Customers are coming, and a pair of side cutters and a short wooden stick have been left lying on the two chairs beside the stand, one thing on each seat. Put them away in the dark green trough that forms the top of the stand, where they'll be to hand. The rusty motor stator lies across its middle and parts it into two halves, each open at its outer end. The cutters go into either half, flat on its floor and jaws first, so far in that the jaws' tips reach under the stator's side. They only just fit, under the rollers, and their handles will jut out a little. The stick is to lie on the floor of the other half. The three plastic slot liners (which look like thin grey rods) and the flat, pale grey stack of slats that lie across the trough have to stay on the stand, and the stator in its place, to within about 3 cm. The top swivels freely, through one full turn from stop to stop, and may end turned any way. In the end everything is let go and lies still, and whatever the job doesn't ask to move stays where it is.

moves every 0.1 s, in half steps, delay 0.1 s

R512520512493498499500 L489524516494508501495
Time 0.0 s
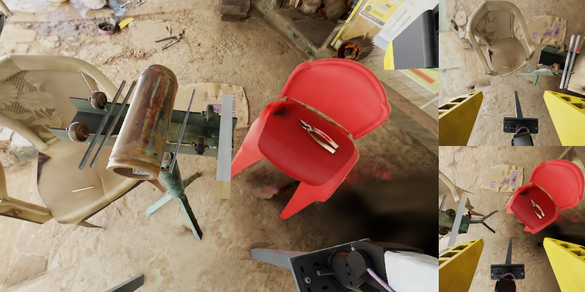C560 R572533309489588547598503517094 L398537271486587547597504522094

R521538523487494495500 L480548529485514500495
R528554533482492495500 L473570543478522501500
R518544525485490496500 L476552535485518500500
R518542520488490497500 L477550532489520500495
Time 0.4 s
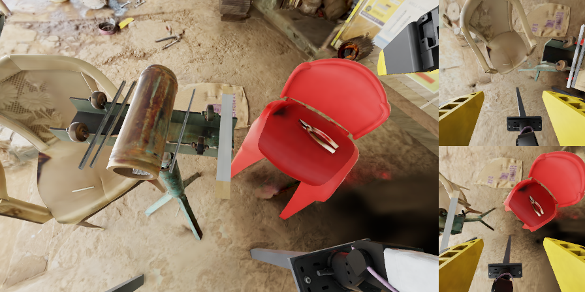C560 R576541313491592539599503517094 L395546275491592537599504515090

R522542519488488497500 L477552532490522502495
R528554523483486497500 L473568538487526499500
R519544518485488500500 L481556531488522499500
R518546516485486500500 L482558528489522496494
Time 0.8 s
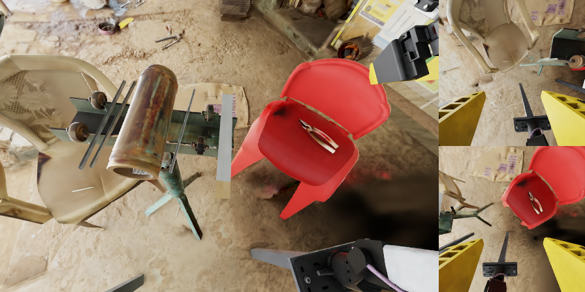C560 R581548316492595531598502520094 L391555280494595530600505505086

R521546513486486502500 L483560525489524496494
R526558515484486503500 L479576527487528495500
R516548511485488505500 L486564522490522493500
R514550507485486505494 L488564516490522493495
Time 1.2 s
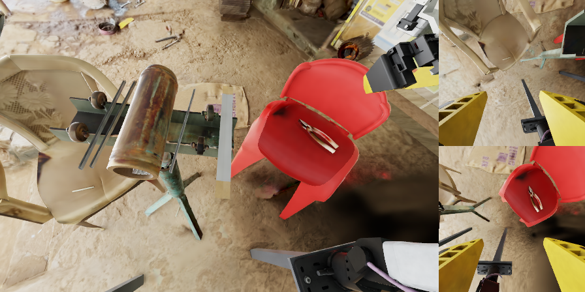C560 R586556319491597523597503522094 L388565283498597522600504494081

R517548508487486506494 L488564516491524491495
R523558507484484507500 L486580517489528490500
R517548503486488508500 L492566512491522489500
R515550504486486508500 L494568511492524488494
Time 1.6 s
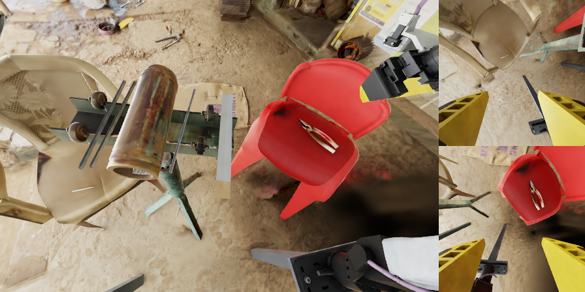C560 R590563320490598516596506526089 L385576285503599515599500483077

R515550504489484509500 L492566512495526489494
R523560507487484510500 L489584514492528486500
R515550504489486509500 L494568507492522488500
R513550505491486510500 L494568507494524487494
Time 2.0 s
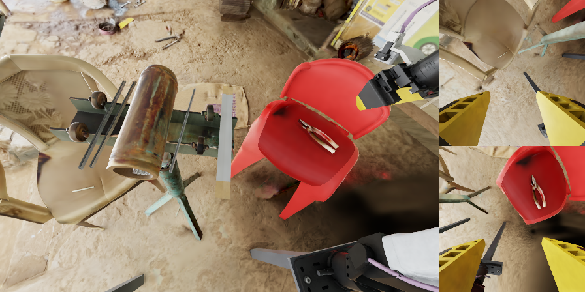C560 R595571322488599511595509530089 L382587286508599509596495472071

R514548507494484511500 L495568509496526486494
R519558509493484514500 L491584510495530485500
R513550505492488512500 L494568507496522486500
R512550508494486511495 L493564510501524487495
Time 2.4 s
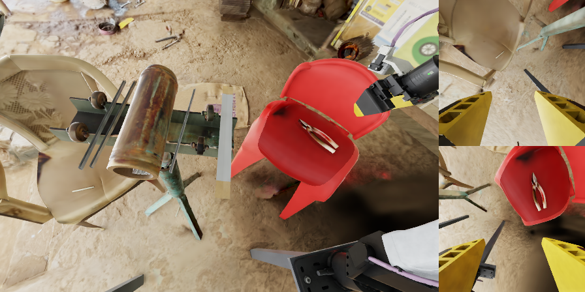C560 R600579324485599508593512533089 L379599288513599504592490461066

R513548510499484512495 L492564512503526488495
R519558513499484513500 L489580514502530486500
R515546509497486512500 L493564510501524487500
R513548510499486512500 L491560515506524489493
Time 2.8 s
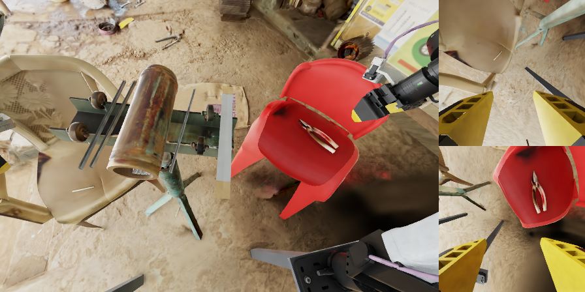C560 R605586326482598506591514538085 L377610288517598500586485451062

R513546514503484512500 L487558521509526490493
R521552521505484511500 L483572525510530489500
R514542516505488511500 L490558517508524488500
R517542519507486510500 L490560513508524488494
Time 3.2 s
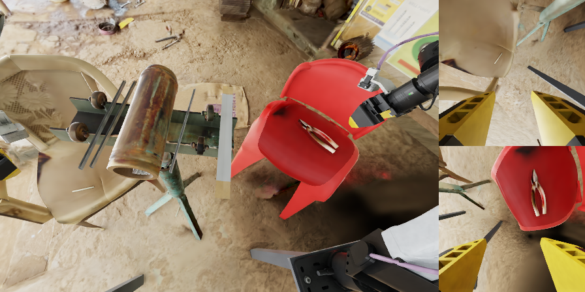C560 R609595328480598506589516542085 L374621291520598500579484441056

R518540525510484509500 L488562518510526489494
R524550529511484510500 L482576523513530490500
R517538523509486509500 L491562515510524489500
R518536525510486509495 L493562514511526491495
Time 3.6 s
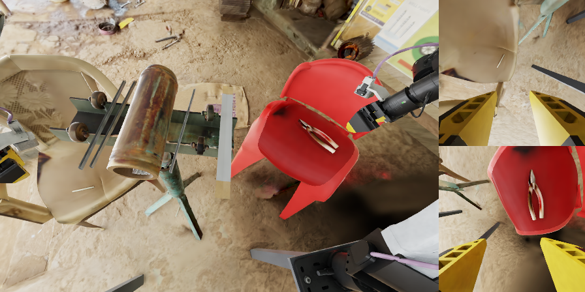C560 R614602331478597508587516547085 L371632293522598500570484431050

R520534530514484507495 L489562520516528491495
R525544537516484506500 L481576526518530492500
R518536525512488508500 L489560516513522490500
R517540523514486507500 L492564512512524492494
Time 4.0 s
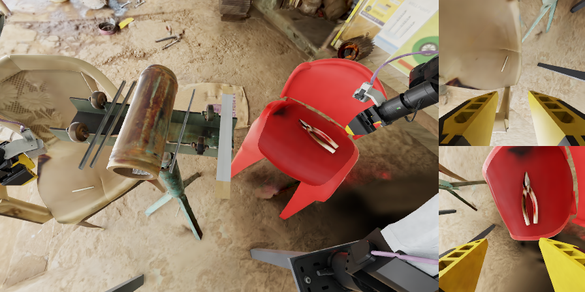C560 R618609334477597513584513553081 L368642296523597503561488422046

R520540524516484506500 L491566515514528492494
R526550530518484505500 L487580521518532492500
R516542521511486506500 L496564511514524492500
R516542521513486505500 L499566503512522492493
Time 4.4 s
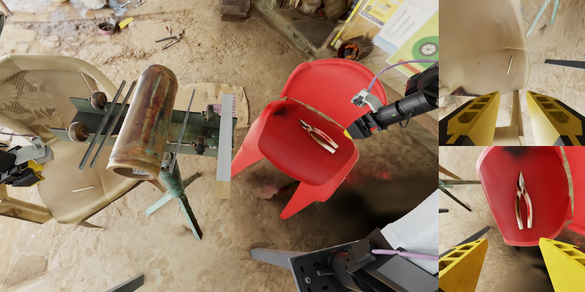C560 R623616337477596517581509557081 L365653298523597505550493414041

R517542523515486504500 L498568505514524492493
R523552527518484505500 L495584509516528493500
R515544519513488505500 L501568502512522492500
R513548514511488506500 L505568498509522491500
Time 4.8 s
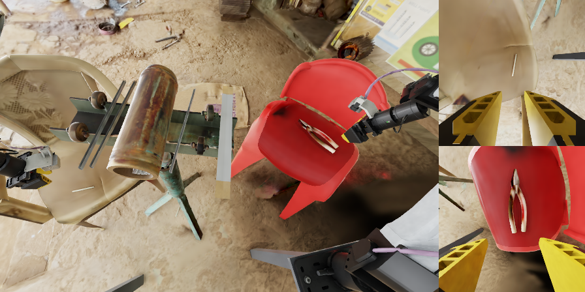C560 R628624339477595522579505562081 L363665299523597508540498408034

R511550515513488505500 L504570500512522492500
R511556515513486505500 L502578504515522493500
R507550510509490505500 L508568494509518491500
R501542508507492506500 L512560492507512490500
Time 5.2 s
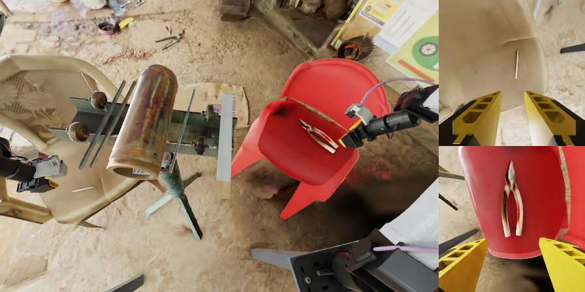C560 R631632340477594525576501565081 L361675299524597510531502405034

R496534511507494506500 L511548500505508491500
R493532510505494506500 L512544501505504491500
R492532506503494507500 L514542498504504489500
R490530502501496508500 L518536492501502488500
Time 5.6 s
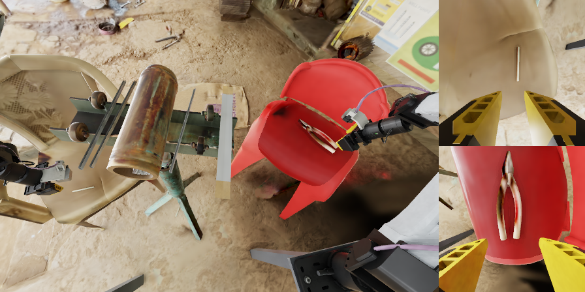C560 R632637341478594526575499566081 L361682300523597511527505404034

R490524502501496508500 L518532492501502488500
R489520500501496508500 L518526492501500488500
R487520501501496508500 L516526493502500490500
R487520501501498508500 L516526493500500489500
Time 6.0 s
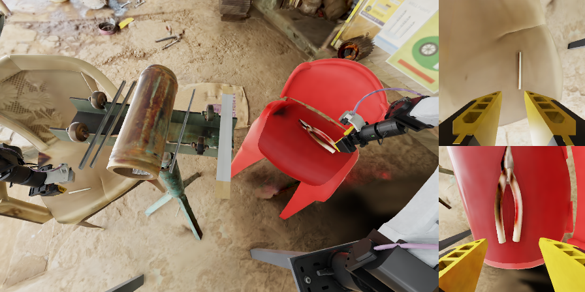C560 R632640341478594527575498566081 L361685300523597511526505404034

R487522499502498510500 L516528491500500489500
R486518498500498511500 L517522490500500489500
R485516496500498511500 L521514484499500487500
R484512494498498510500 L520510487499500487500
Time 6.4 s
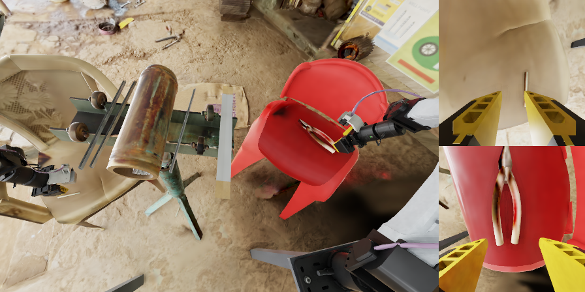C560 R632641342478594528575498566081 L360687301523597512526506404034

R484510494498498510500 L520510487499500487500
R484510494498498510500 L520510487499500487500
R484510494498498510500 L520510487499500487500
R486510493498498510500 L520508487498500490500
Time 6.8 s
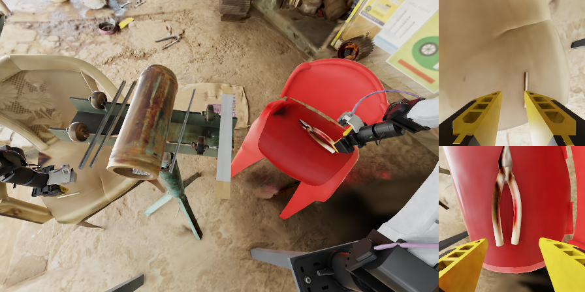C560 R632642342477593528575498566081 L361688300524596513526506404034

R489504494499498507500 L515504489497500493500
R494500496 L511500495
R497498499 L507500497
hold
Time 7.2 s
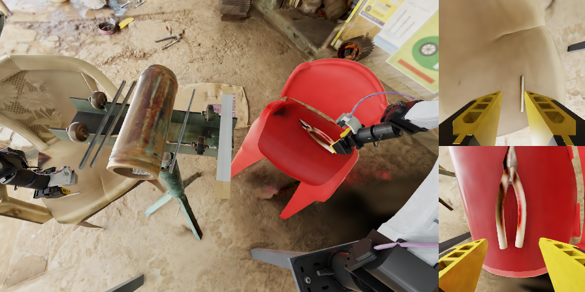C560 R630643341474593527574501567081 L363689299528595512526504404034

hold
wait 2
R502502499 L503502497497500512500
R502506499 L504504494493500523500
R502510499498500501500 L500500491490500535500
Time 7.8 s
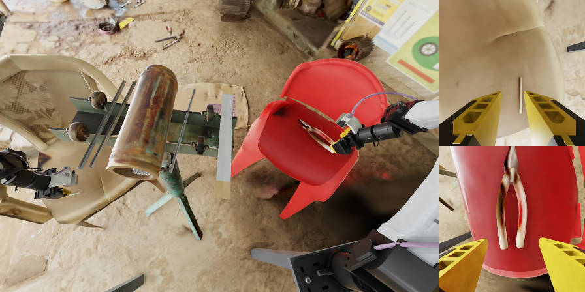C560 R630643341474593527574501567081 L365692295528596509526501404034

R502512499 L484482514493500547500
R501516497496502502500 L462464537499500555500
R499516494 L449458547503498560500
R499516494 L450462540503498560500
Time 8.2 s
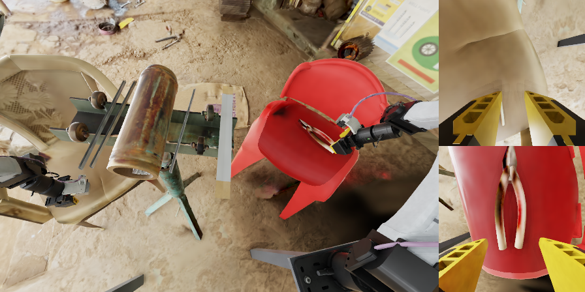C560 R631644341474593527574502567081 L370693292513599499523496403034

R499516494 L456468529500496559500
R500516496496504500500 L462470523499496557500
R500516496 L463468525499496557500
R502522495 L459478531503496547500
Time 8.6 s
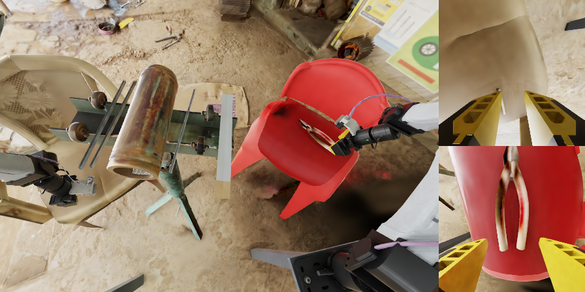C560 R630646340473593526574503567081 L371693289492599493521495402034

R502524495 L455488537509494535500
R505526496 L455496537511494526500
R505522498 L463506530509494520500
R506518499 L474514516505496515500
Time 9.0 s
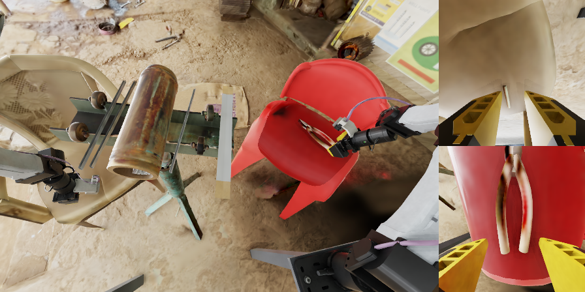C560 R630648340472593525574504567081 L368693294482598497522501402034

R508516499 L482518504501496513500
R508514499 L484516503500496511500
R508516499 L482512508502496510500
R506516499 L479510512505496511500
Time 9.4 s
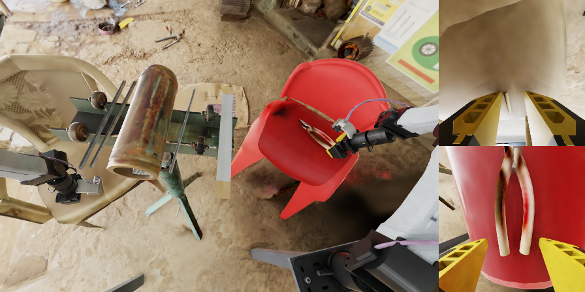C560 R630650339472593525574504567081 L368697293482598496522500402034

R504516498 L482508508502496510500
R504512500 L485506505502496510500
R504508500 L485506505504496509500
R504506500 L485506505505496511500
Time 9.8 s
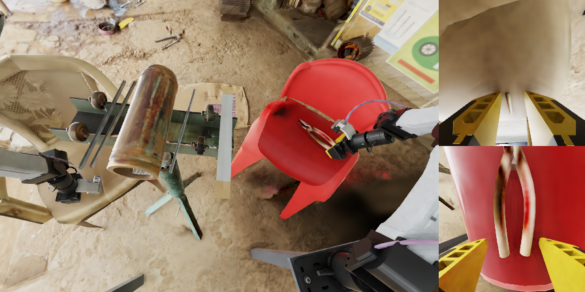C560 R630651339472593525575504567081 L367697294482598495522499402034

R504508500 L485506505505496511500
R504508500 L487506506505496511500
R504506498 L485506505505496511500
R504506498 L489506505504498509500
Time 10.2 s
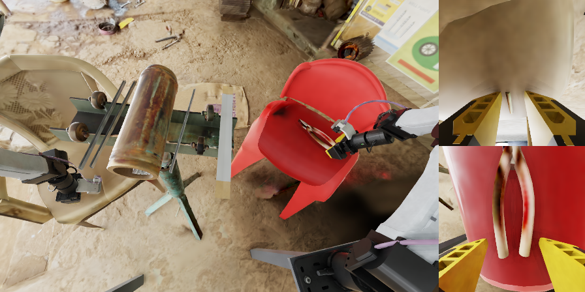C560 R630651340473593526575503567081 L367697294480598495523500403034

R503504497 L491506504503498507500
R501504497 L493506503
R501502497 L495506502
R498502496 L495506502
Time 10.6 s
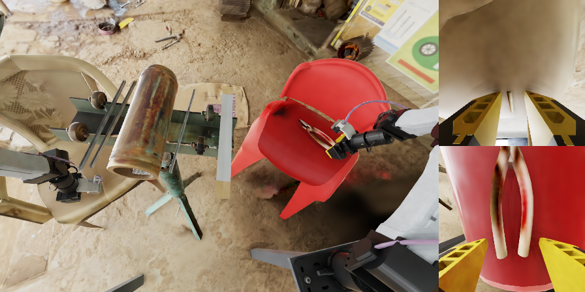C560 R631651340474593526575503566081 L367696294479598495523500403034

R498502496 L495506502
L495506502
L495506502
R497502497 L496506502
L496506502
L496506502
L496506502
R497500497498500501460 L496506502503500501466
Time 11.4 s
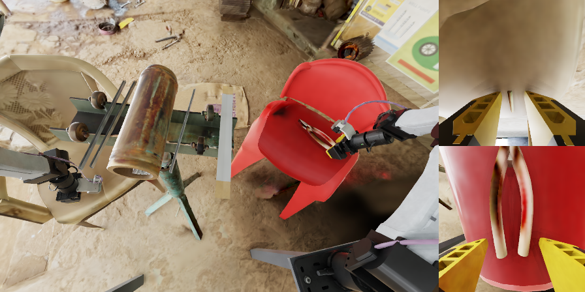C560 R631651340474593525575503566081 L366696294478597495523501403034

R499500498498500501460 L496506502503500501466
R499500498500500500460 L498506505504500500487
R499500498500500500460 L499500507506500499495
R500500500500500500460 L501500506505500498495
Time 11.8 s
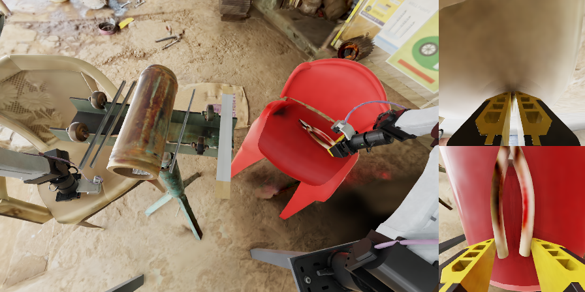C560 R631651339474593525575503566052 L366696294476597494523500403006

R499500498500500500460 L501500506506500499495
R500476500500498500490 L501472506506496499495
R500450500500496500490 L500444504506492499495
R497406499500488500490 L503404512505476498495
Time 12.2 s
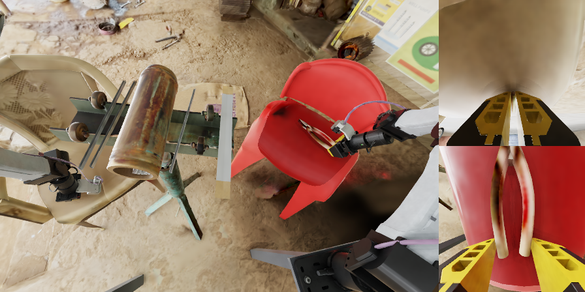C560 R631651339474593525575503565052 L366696292476597495524501403006

R494364496498482501490 L501364526506462495495
R474336490500472504490 L495342557512452497495
R482352508510478502490 L494372555512462497495
R465352505511474504490 L507388541508458494495
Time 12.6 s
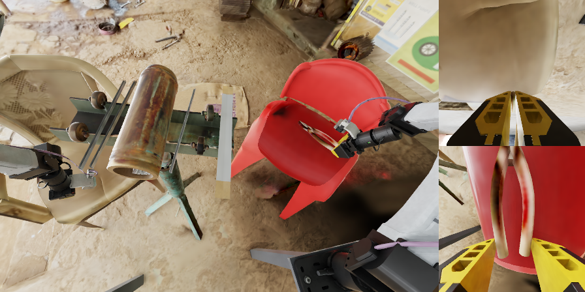C560 R628640334470594516570511570052 L365680296476597496542506409006

R446380491508474507490 L524410520501460488495
R422396473501472513490 L532406517499460487495
R414404469500472515490 L527394532504460489495
R416406470502474514490 L521386541508460494495
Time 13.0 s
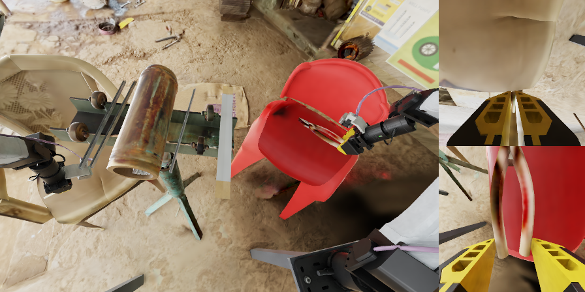C560 R620630328465593508562516577052 L368674296480598490559504419006

R422404472506474513490 L520384539508460494495
R422402473508476512490 L524386533506460493495
R412392469508472514490 L528378529506454493495
R399384464508470514490 L534368527505450491495
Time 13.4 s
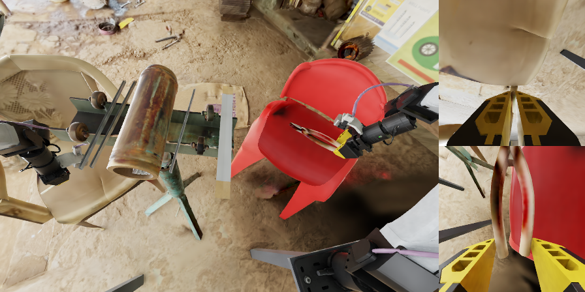C560 R609623320461592500552522582052 L370664299483598490574506433006

R387376458512466512490 L538356527506444493495
R384372456514464511490 L538352527506442493495
R384372456517464510490 L540354521505440496495
R386376457519464509490 L542356516504440494495
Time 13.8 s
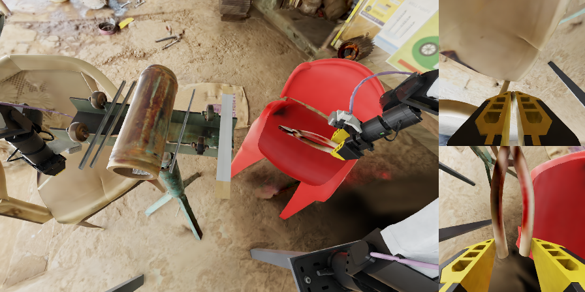C560 R594609312461592495537521591052 L374649303486598489589508455006

R386382450521462508490 L542360510502440495495
R387386443521462508490 L541360508503440497495
R399402445519466509490 L538370507504444498495
R414420451517472510490 L535382504504452498495
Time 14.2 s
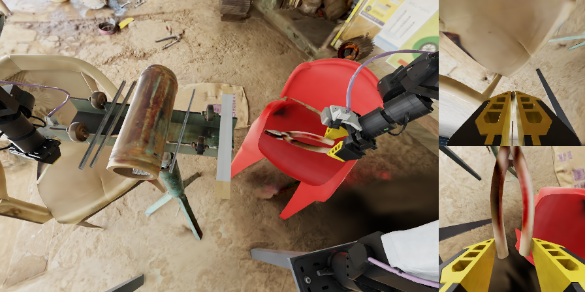C560 R579596304464593495518512597052 L378636304489599487598509482006

R430438461514480511490 L530396504503460497495
R442450469512484512490 L525406502503468497495
R456458480510490513490 L520420500503478497495
R458462488510492513490 L521418502504480498495
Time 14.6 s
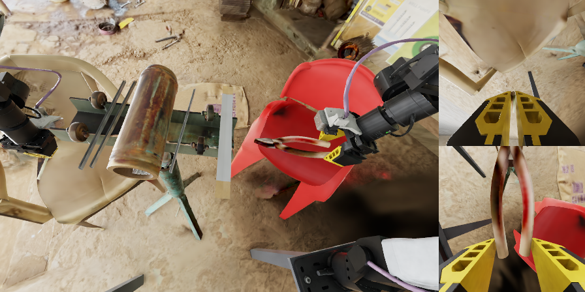C560 R572592298465594494510510599052 L381630304491599485600509499006

R456464494510494513490 L520416504506482499495
R452464495510496513490 L519414509506482499495
R455464498510498513490 L517414510508484499495
R459464501510500513490 L517416508506486499495
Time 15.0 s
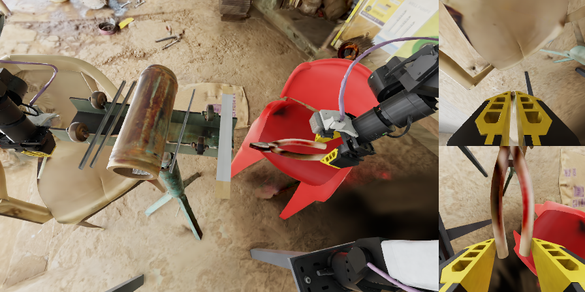C560 R569591296466594493507510599052 L382626305492599485599509508006

R460466503510500513490 L518420505506486499495
R458466504510500513490 L518420505506488499495
R460466505510500513490 L516422506506490499495
R468466506511502515490 L514426507506494499495
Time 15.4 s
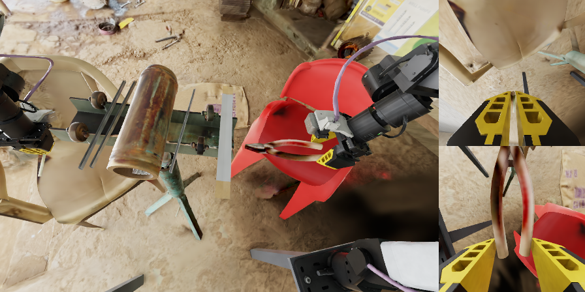C560 R566591296466594492506510599052 L383624305492599485599510514006

R475466507513502514490 L511430506506496499495
R476466506513502514490 L512434503506498499495
R476466506513500514490 L512436503506500499495
R477466508511500515490 L512436503
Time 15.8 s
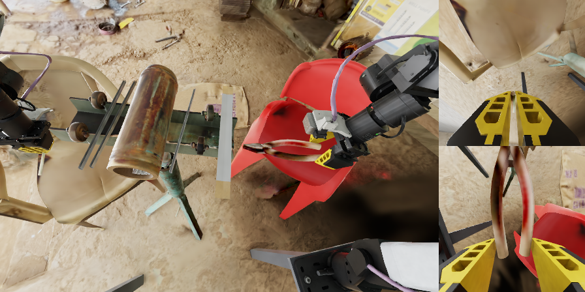C560 R566590296466594494506509599052 L383623305492599485598510516006

R478472505508500514490 L512438501
R483480506505500511490 L510446502
R488486503503500507490 L506464499
R493490503 L503486497
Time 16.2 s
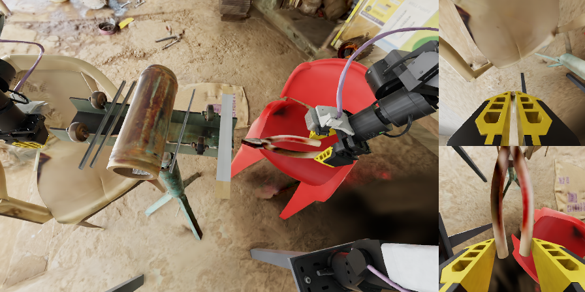C560 R563588296461592497506506600052 L385615306492599488598509516006

R497492503
R499496503
R502498504
hold
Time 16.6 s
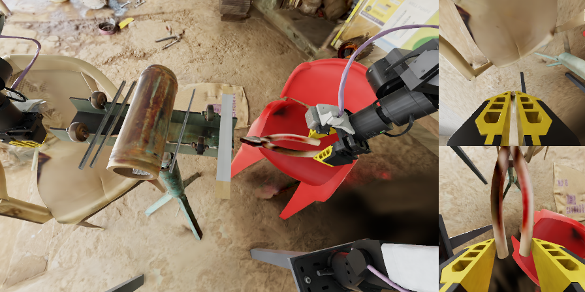C560 R563587296460592497506506600052 L385615305493599488598509516006

hold
hold
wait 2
R489502500 L505474506502488499495
R478502499501500502490 L511444510502476499495
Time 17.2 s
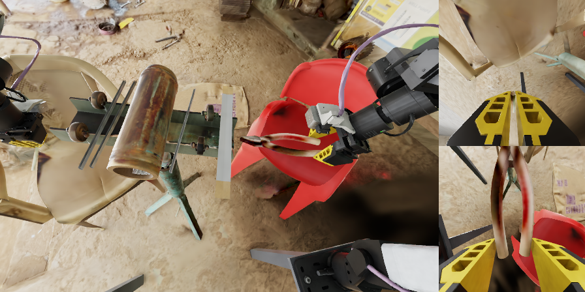C560 R562587297460592498506505600052 L385615305493599488598509517006

R470502500 L517420514504468500495
R457504502 L525406511504462500495
R449506503 L533402501504458498495
R453508503 L529416496501462497495
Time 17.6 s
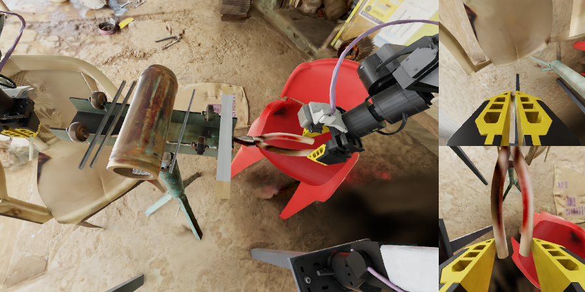C560 R556586297460592497504505600052 L388603309494599491594509533006

R449512503500506504490 L527420492504456498495
R441514505500506504490 L526424490502450499495
R431512507502506504490 L528424490504444498495
R425512509502506504490 L528424494506442499495
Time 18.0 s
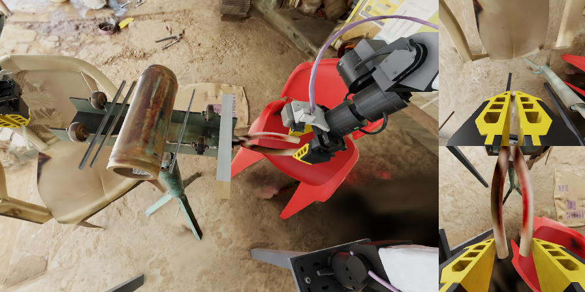C560 R546586296460591496503505600052 L391592309496600492584508553006

R431510511501508502490 L528428494507442501495
R434512514501508502490 L525432493507440501495
R436512518501508502490 L524438496507440501495
R434512523503508501490 L522442495506440499495
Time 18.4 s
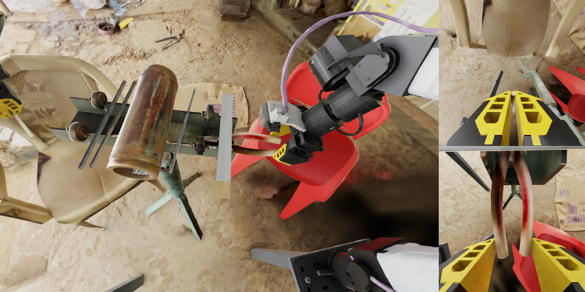C560 R535586296459591496504506600053 L396583309497600495566506575006

R431510522503506501490 L524442494508440499495
R429510523 L525444493508440499495
R438510523 L531442491508440499495
R449510523 L532446492508442499495
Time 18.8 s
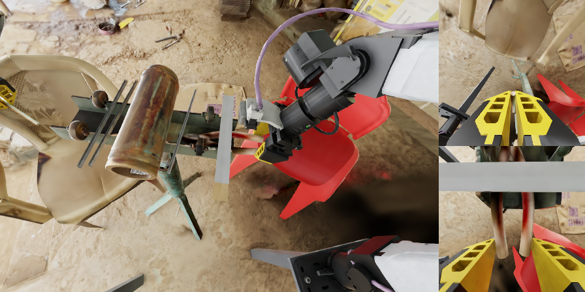C560 R525586296458591495504508600053 L400575309498600499543502590006

R466510522505504498490 L526458495506456499495
R475510522506504499490 L524472496504468498495
R480510524508502499490 L524482496502478499495
R482510523508502499490 L524486496502486499495
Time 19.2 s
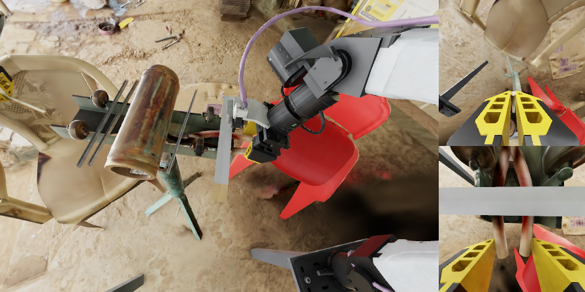C560 R521586296458591494506509599053 L405571309499600501526499597006

R481508526508500499490 L524488494502490499495
R483508525508500499490 L521490493500492500495
R483510525508500499490 L519494494500492500495
R485510524508502499490 L517498494500494500495
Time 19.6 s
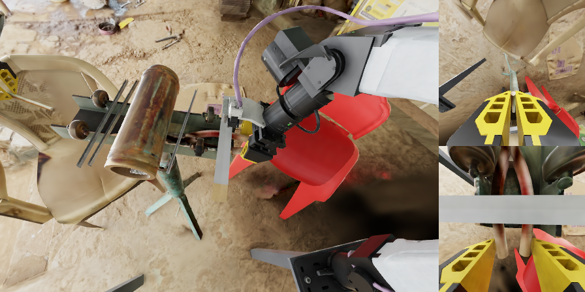C560 R519586296459591494506509599053 L409569309500600502522498598006

R485510524508500499490 L516498493
R487508525511500500490 L511496495
R489508525511500500490 L505496498
R491508524511500500490
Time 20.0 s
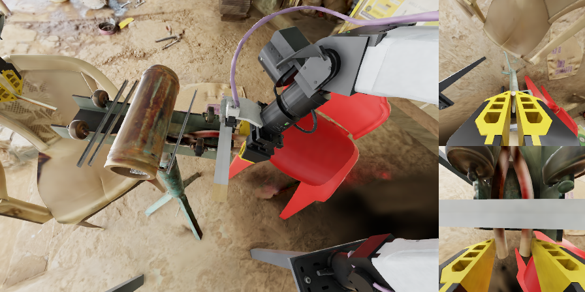C560 R518586296459591493506510599053 L411569309500600502520498598006

R491508524511500500490
R492508526511500500490
R491506524511500500490
R493506523511500500490
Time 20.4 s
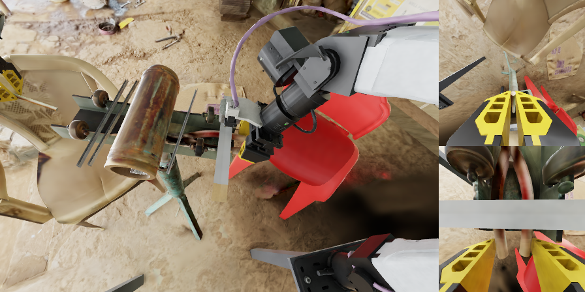C560 R518586296459591494506510599053 L411569308500600502520498598006

R493506523509500500490
R492506521509500500490
R493506518507502501490
R493506518507502501490
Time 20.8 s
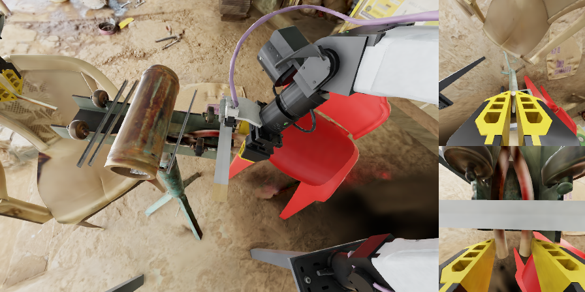C560 R518587296460591494505508600053 L411569308500600502520498598006

R493506518507502501490
R492506517505502502490
R492506517505502502490
R494506516
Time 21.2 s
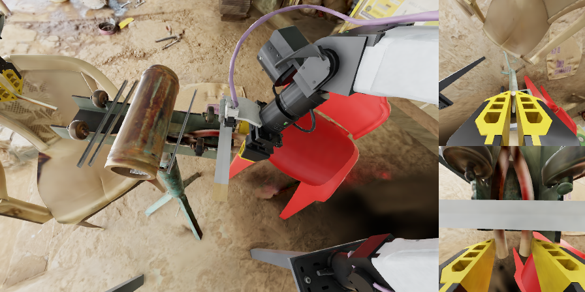C560 R518587297460591495505508600053 L411569308500600502520498598006

R493504514
R493504514
R493504514
R493504514
R493504514
R493504514
R493504514
R493504514
R493504514 L523516512498502501495
R493504514 L545532522498504501495
R493504514 L547536523
R493504514 L555544515
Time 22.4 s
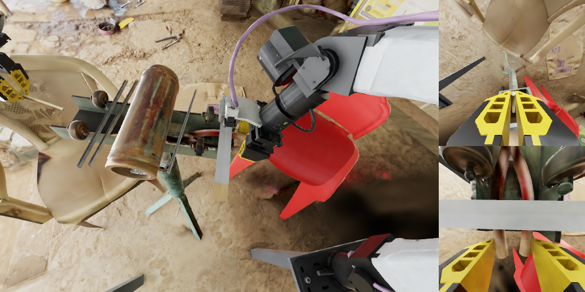C560 R518587297460591495505507600053 L417570310499600502523498597006

R493504514 L550546508
R493504514 L537538503
R493504514 L537524505
R493504514 L533512505
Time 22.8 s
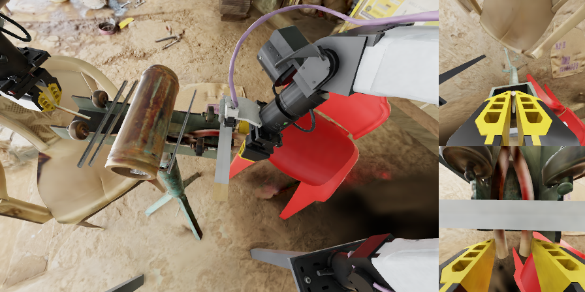C560 R518587297460591495505507600052 L424577310499600499523501597006

R493504514 L523506503
R493504514 L522502501
R493504514 L521502502
R493504514 L515502500
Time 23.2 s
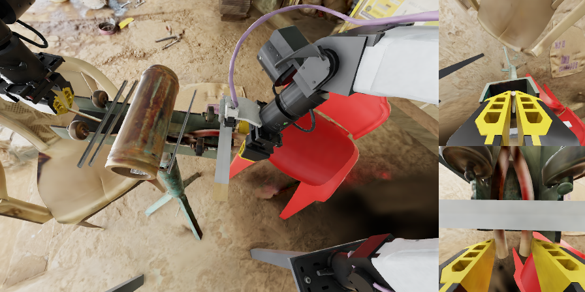C560 R518587297460591495505507600052 L428578309499600500523500597006

R493504514 L515502500
R493504514 L513502501
R493504514 L514504498
R493504514 L510502498
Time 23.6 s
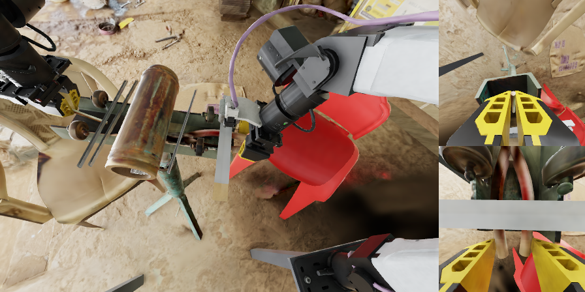C560 R518587297460591495505507600052 L431579309499600501522500597006

R493504514 L512502497
R493504514 L512502497
R493504514 L512502497
R493504514 L509500500
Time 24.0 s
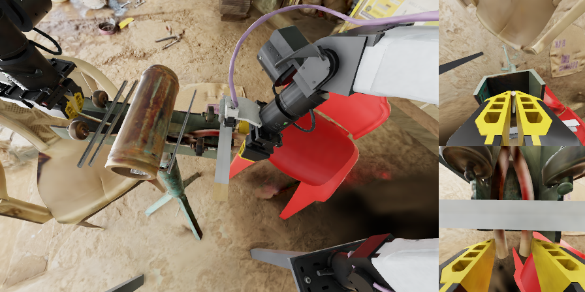C560 R518587297460591495505507600052 L433580308499600500522500597006

R493504514 L503498503
R493504514
R493504514
R493504514
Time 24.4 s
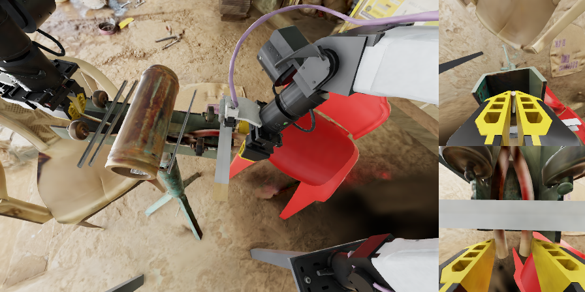C560 R518587297460591495505507600052 L434580308499600501522499598006

R493504514
R493504514
R493504514
R493504514
R493506514
R493504514
R493504514
R493504514
R496504506503502501490 L498500501
R500504500500500500490 L498502501
R500504500500500500525 L498502501502502499514
R500504500500500500525 L500502500500502500510
R500504500500500500522 L499502498500502500507
R510506489494500496500 L498502496
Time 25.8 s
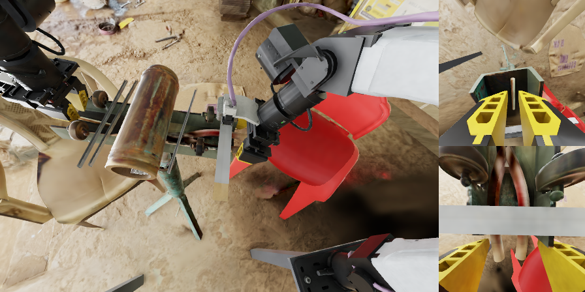C560 R517587299458591498504504600076 L434580308499600502522498598016

R510506487494500496500 L498504496
R510506487494500496500 L498504496
R529498487494500496500 L500488496
R546490486495500498500 L500470496
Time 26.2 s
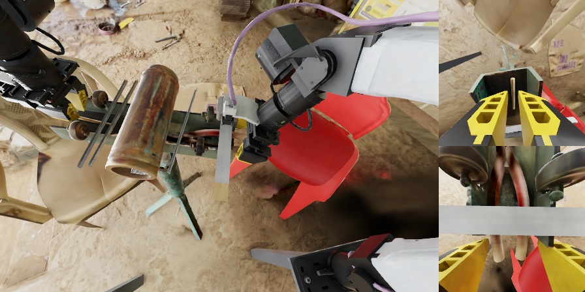C560 R517587299458591498504504600076 L434579309499600502522498598016

R566472481495500498500 L500444496502500499500
R580456477 L499426498506500499500
R588434467495496498500 L499410492511500500500
R591420464495494498500 L498396486514502498500
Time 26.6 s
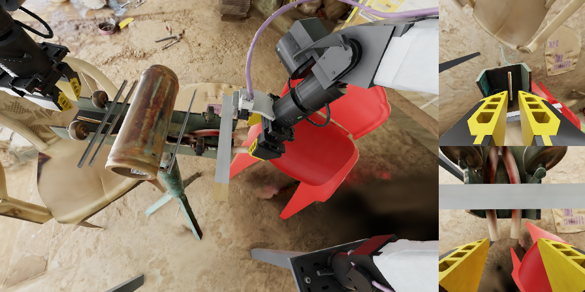C560 R527582300458591499507504600076 L434570310499600507522493597016

R564438467495492498500 L498422486511502500500
R536462464493492499500 L499456487
R515488460490492498500 L501492488
R509496465490494498500 L499508494493500499500
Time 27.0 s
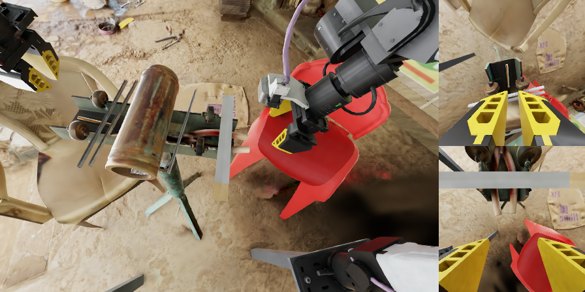C560 R534575299459591500507503600076 L434559308500599513522487597016

R507494473493496499500 L499508498
R506494475493496499500 L501506502
R506494480 L503506503
R503494488 L502508505
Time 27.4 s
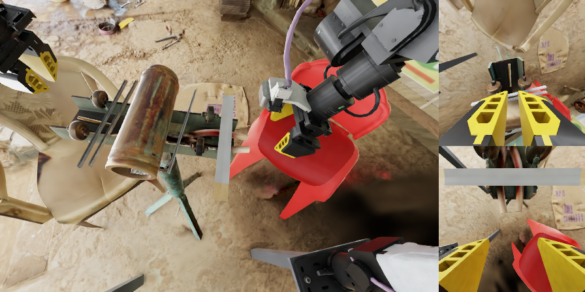C560 R535575297459591496505506600076 L434558307500599513522488597016

R502496495 L502510504
R502498499 L502508504
hold
hold
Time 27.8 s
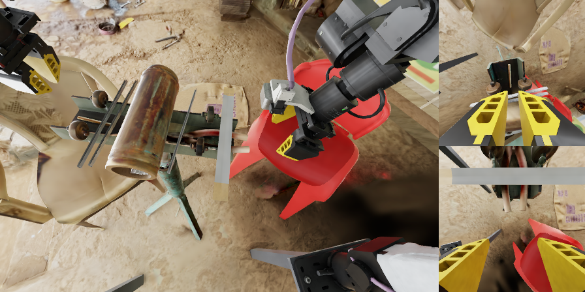C560 R535574296459591495504507600076 L434560308500599511523489597016

hold
hold
hold
hold
hold
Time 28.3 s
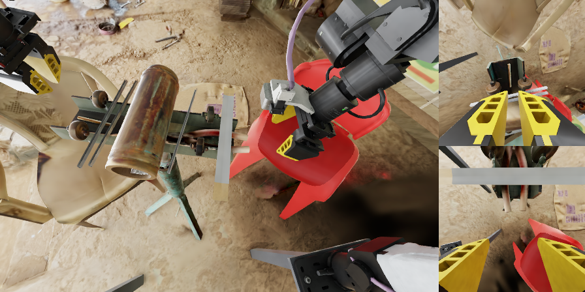C560 R535574296459591495504507600076 L434560308500599511523489597016

hold
hold
hold
hold
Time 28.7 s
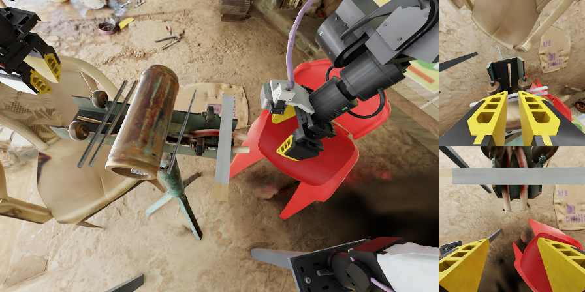C560 R535574296459591495504507600076 L434560308500599511523489597016

hold
hold
hold
hold
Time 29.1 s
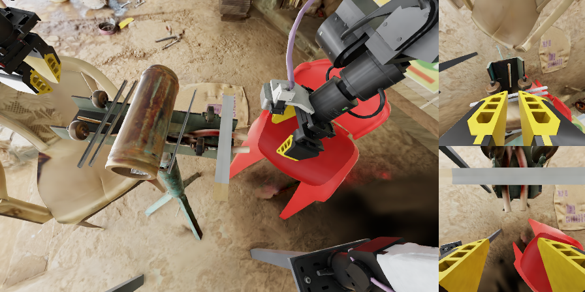C560 R535574296459591495504507600076 L434560308500599511523489597016

done
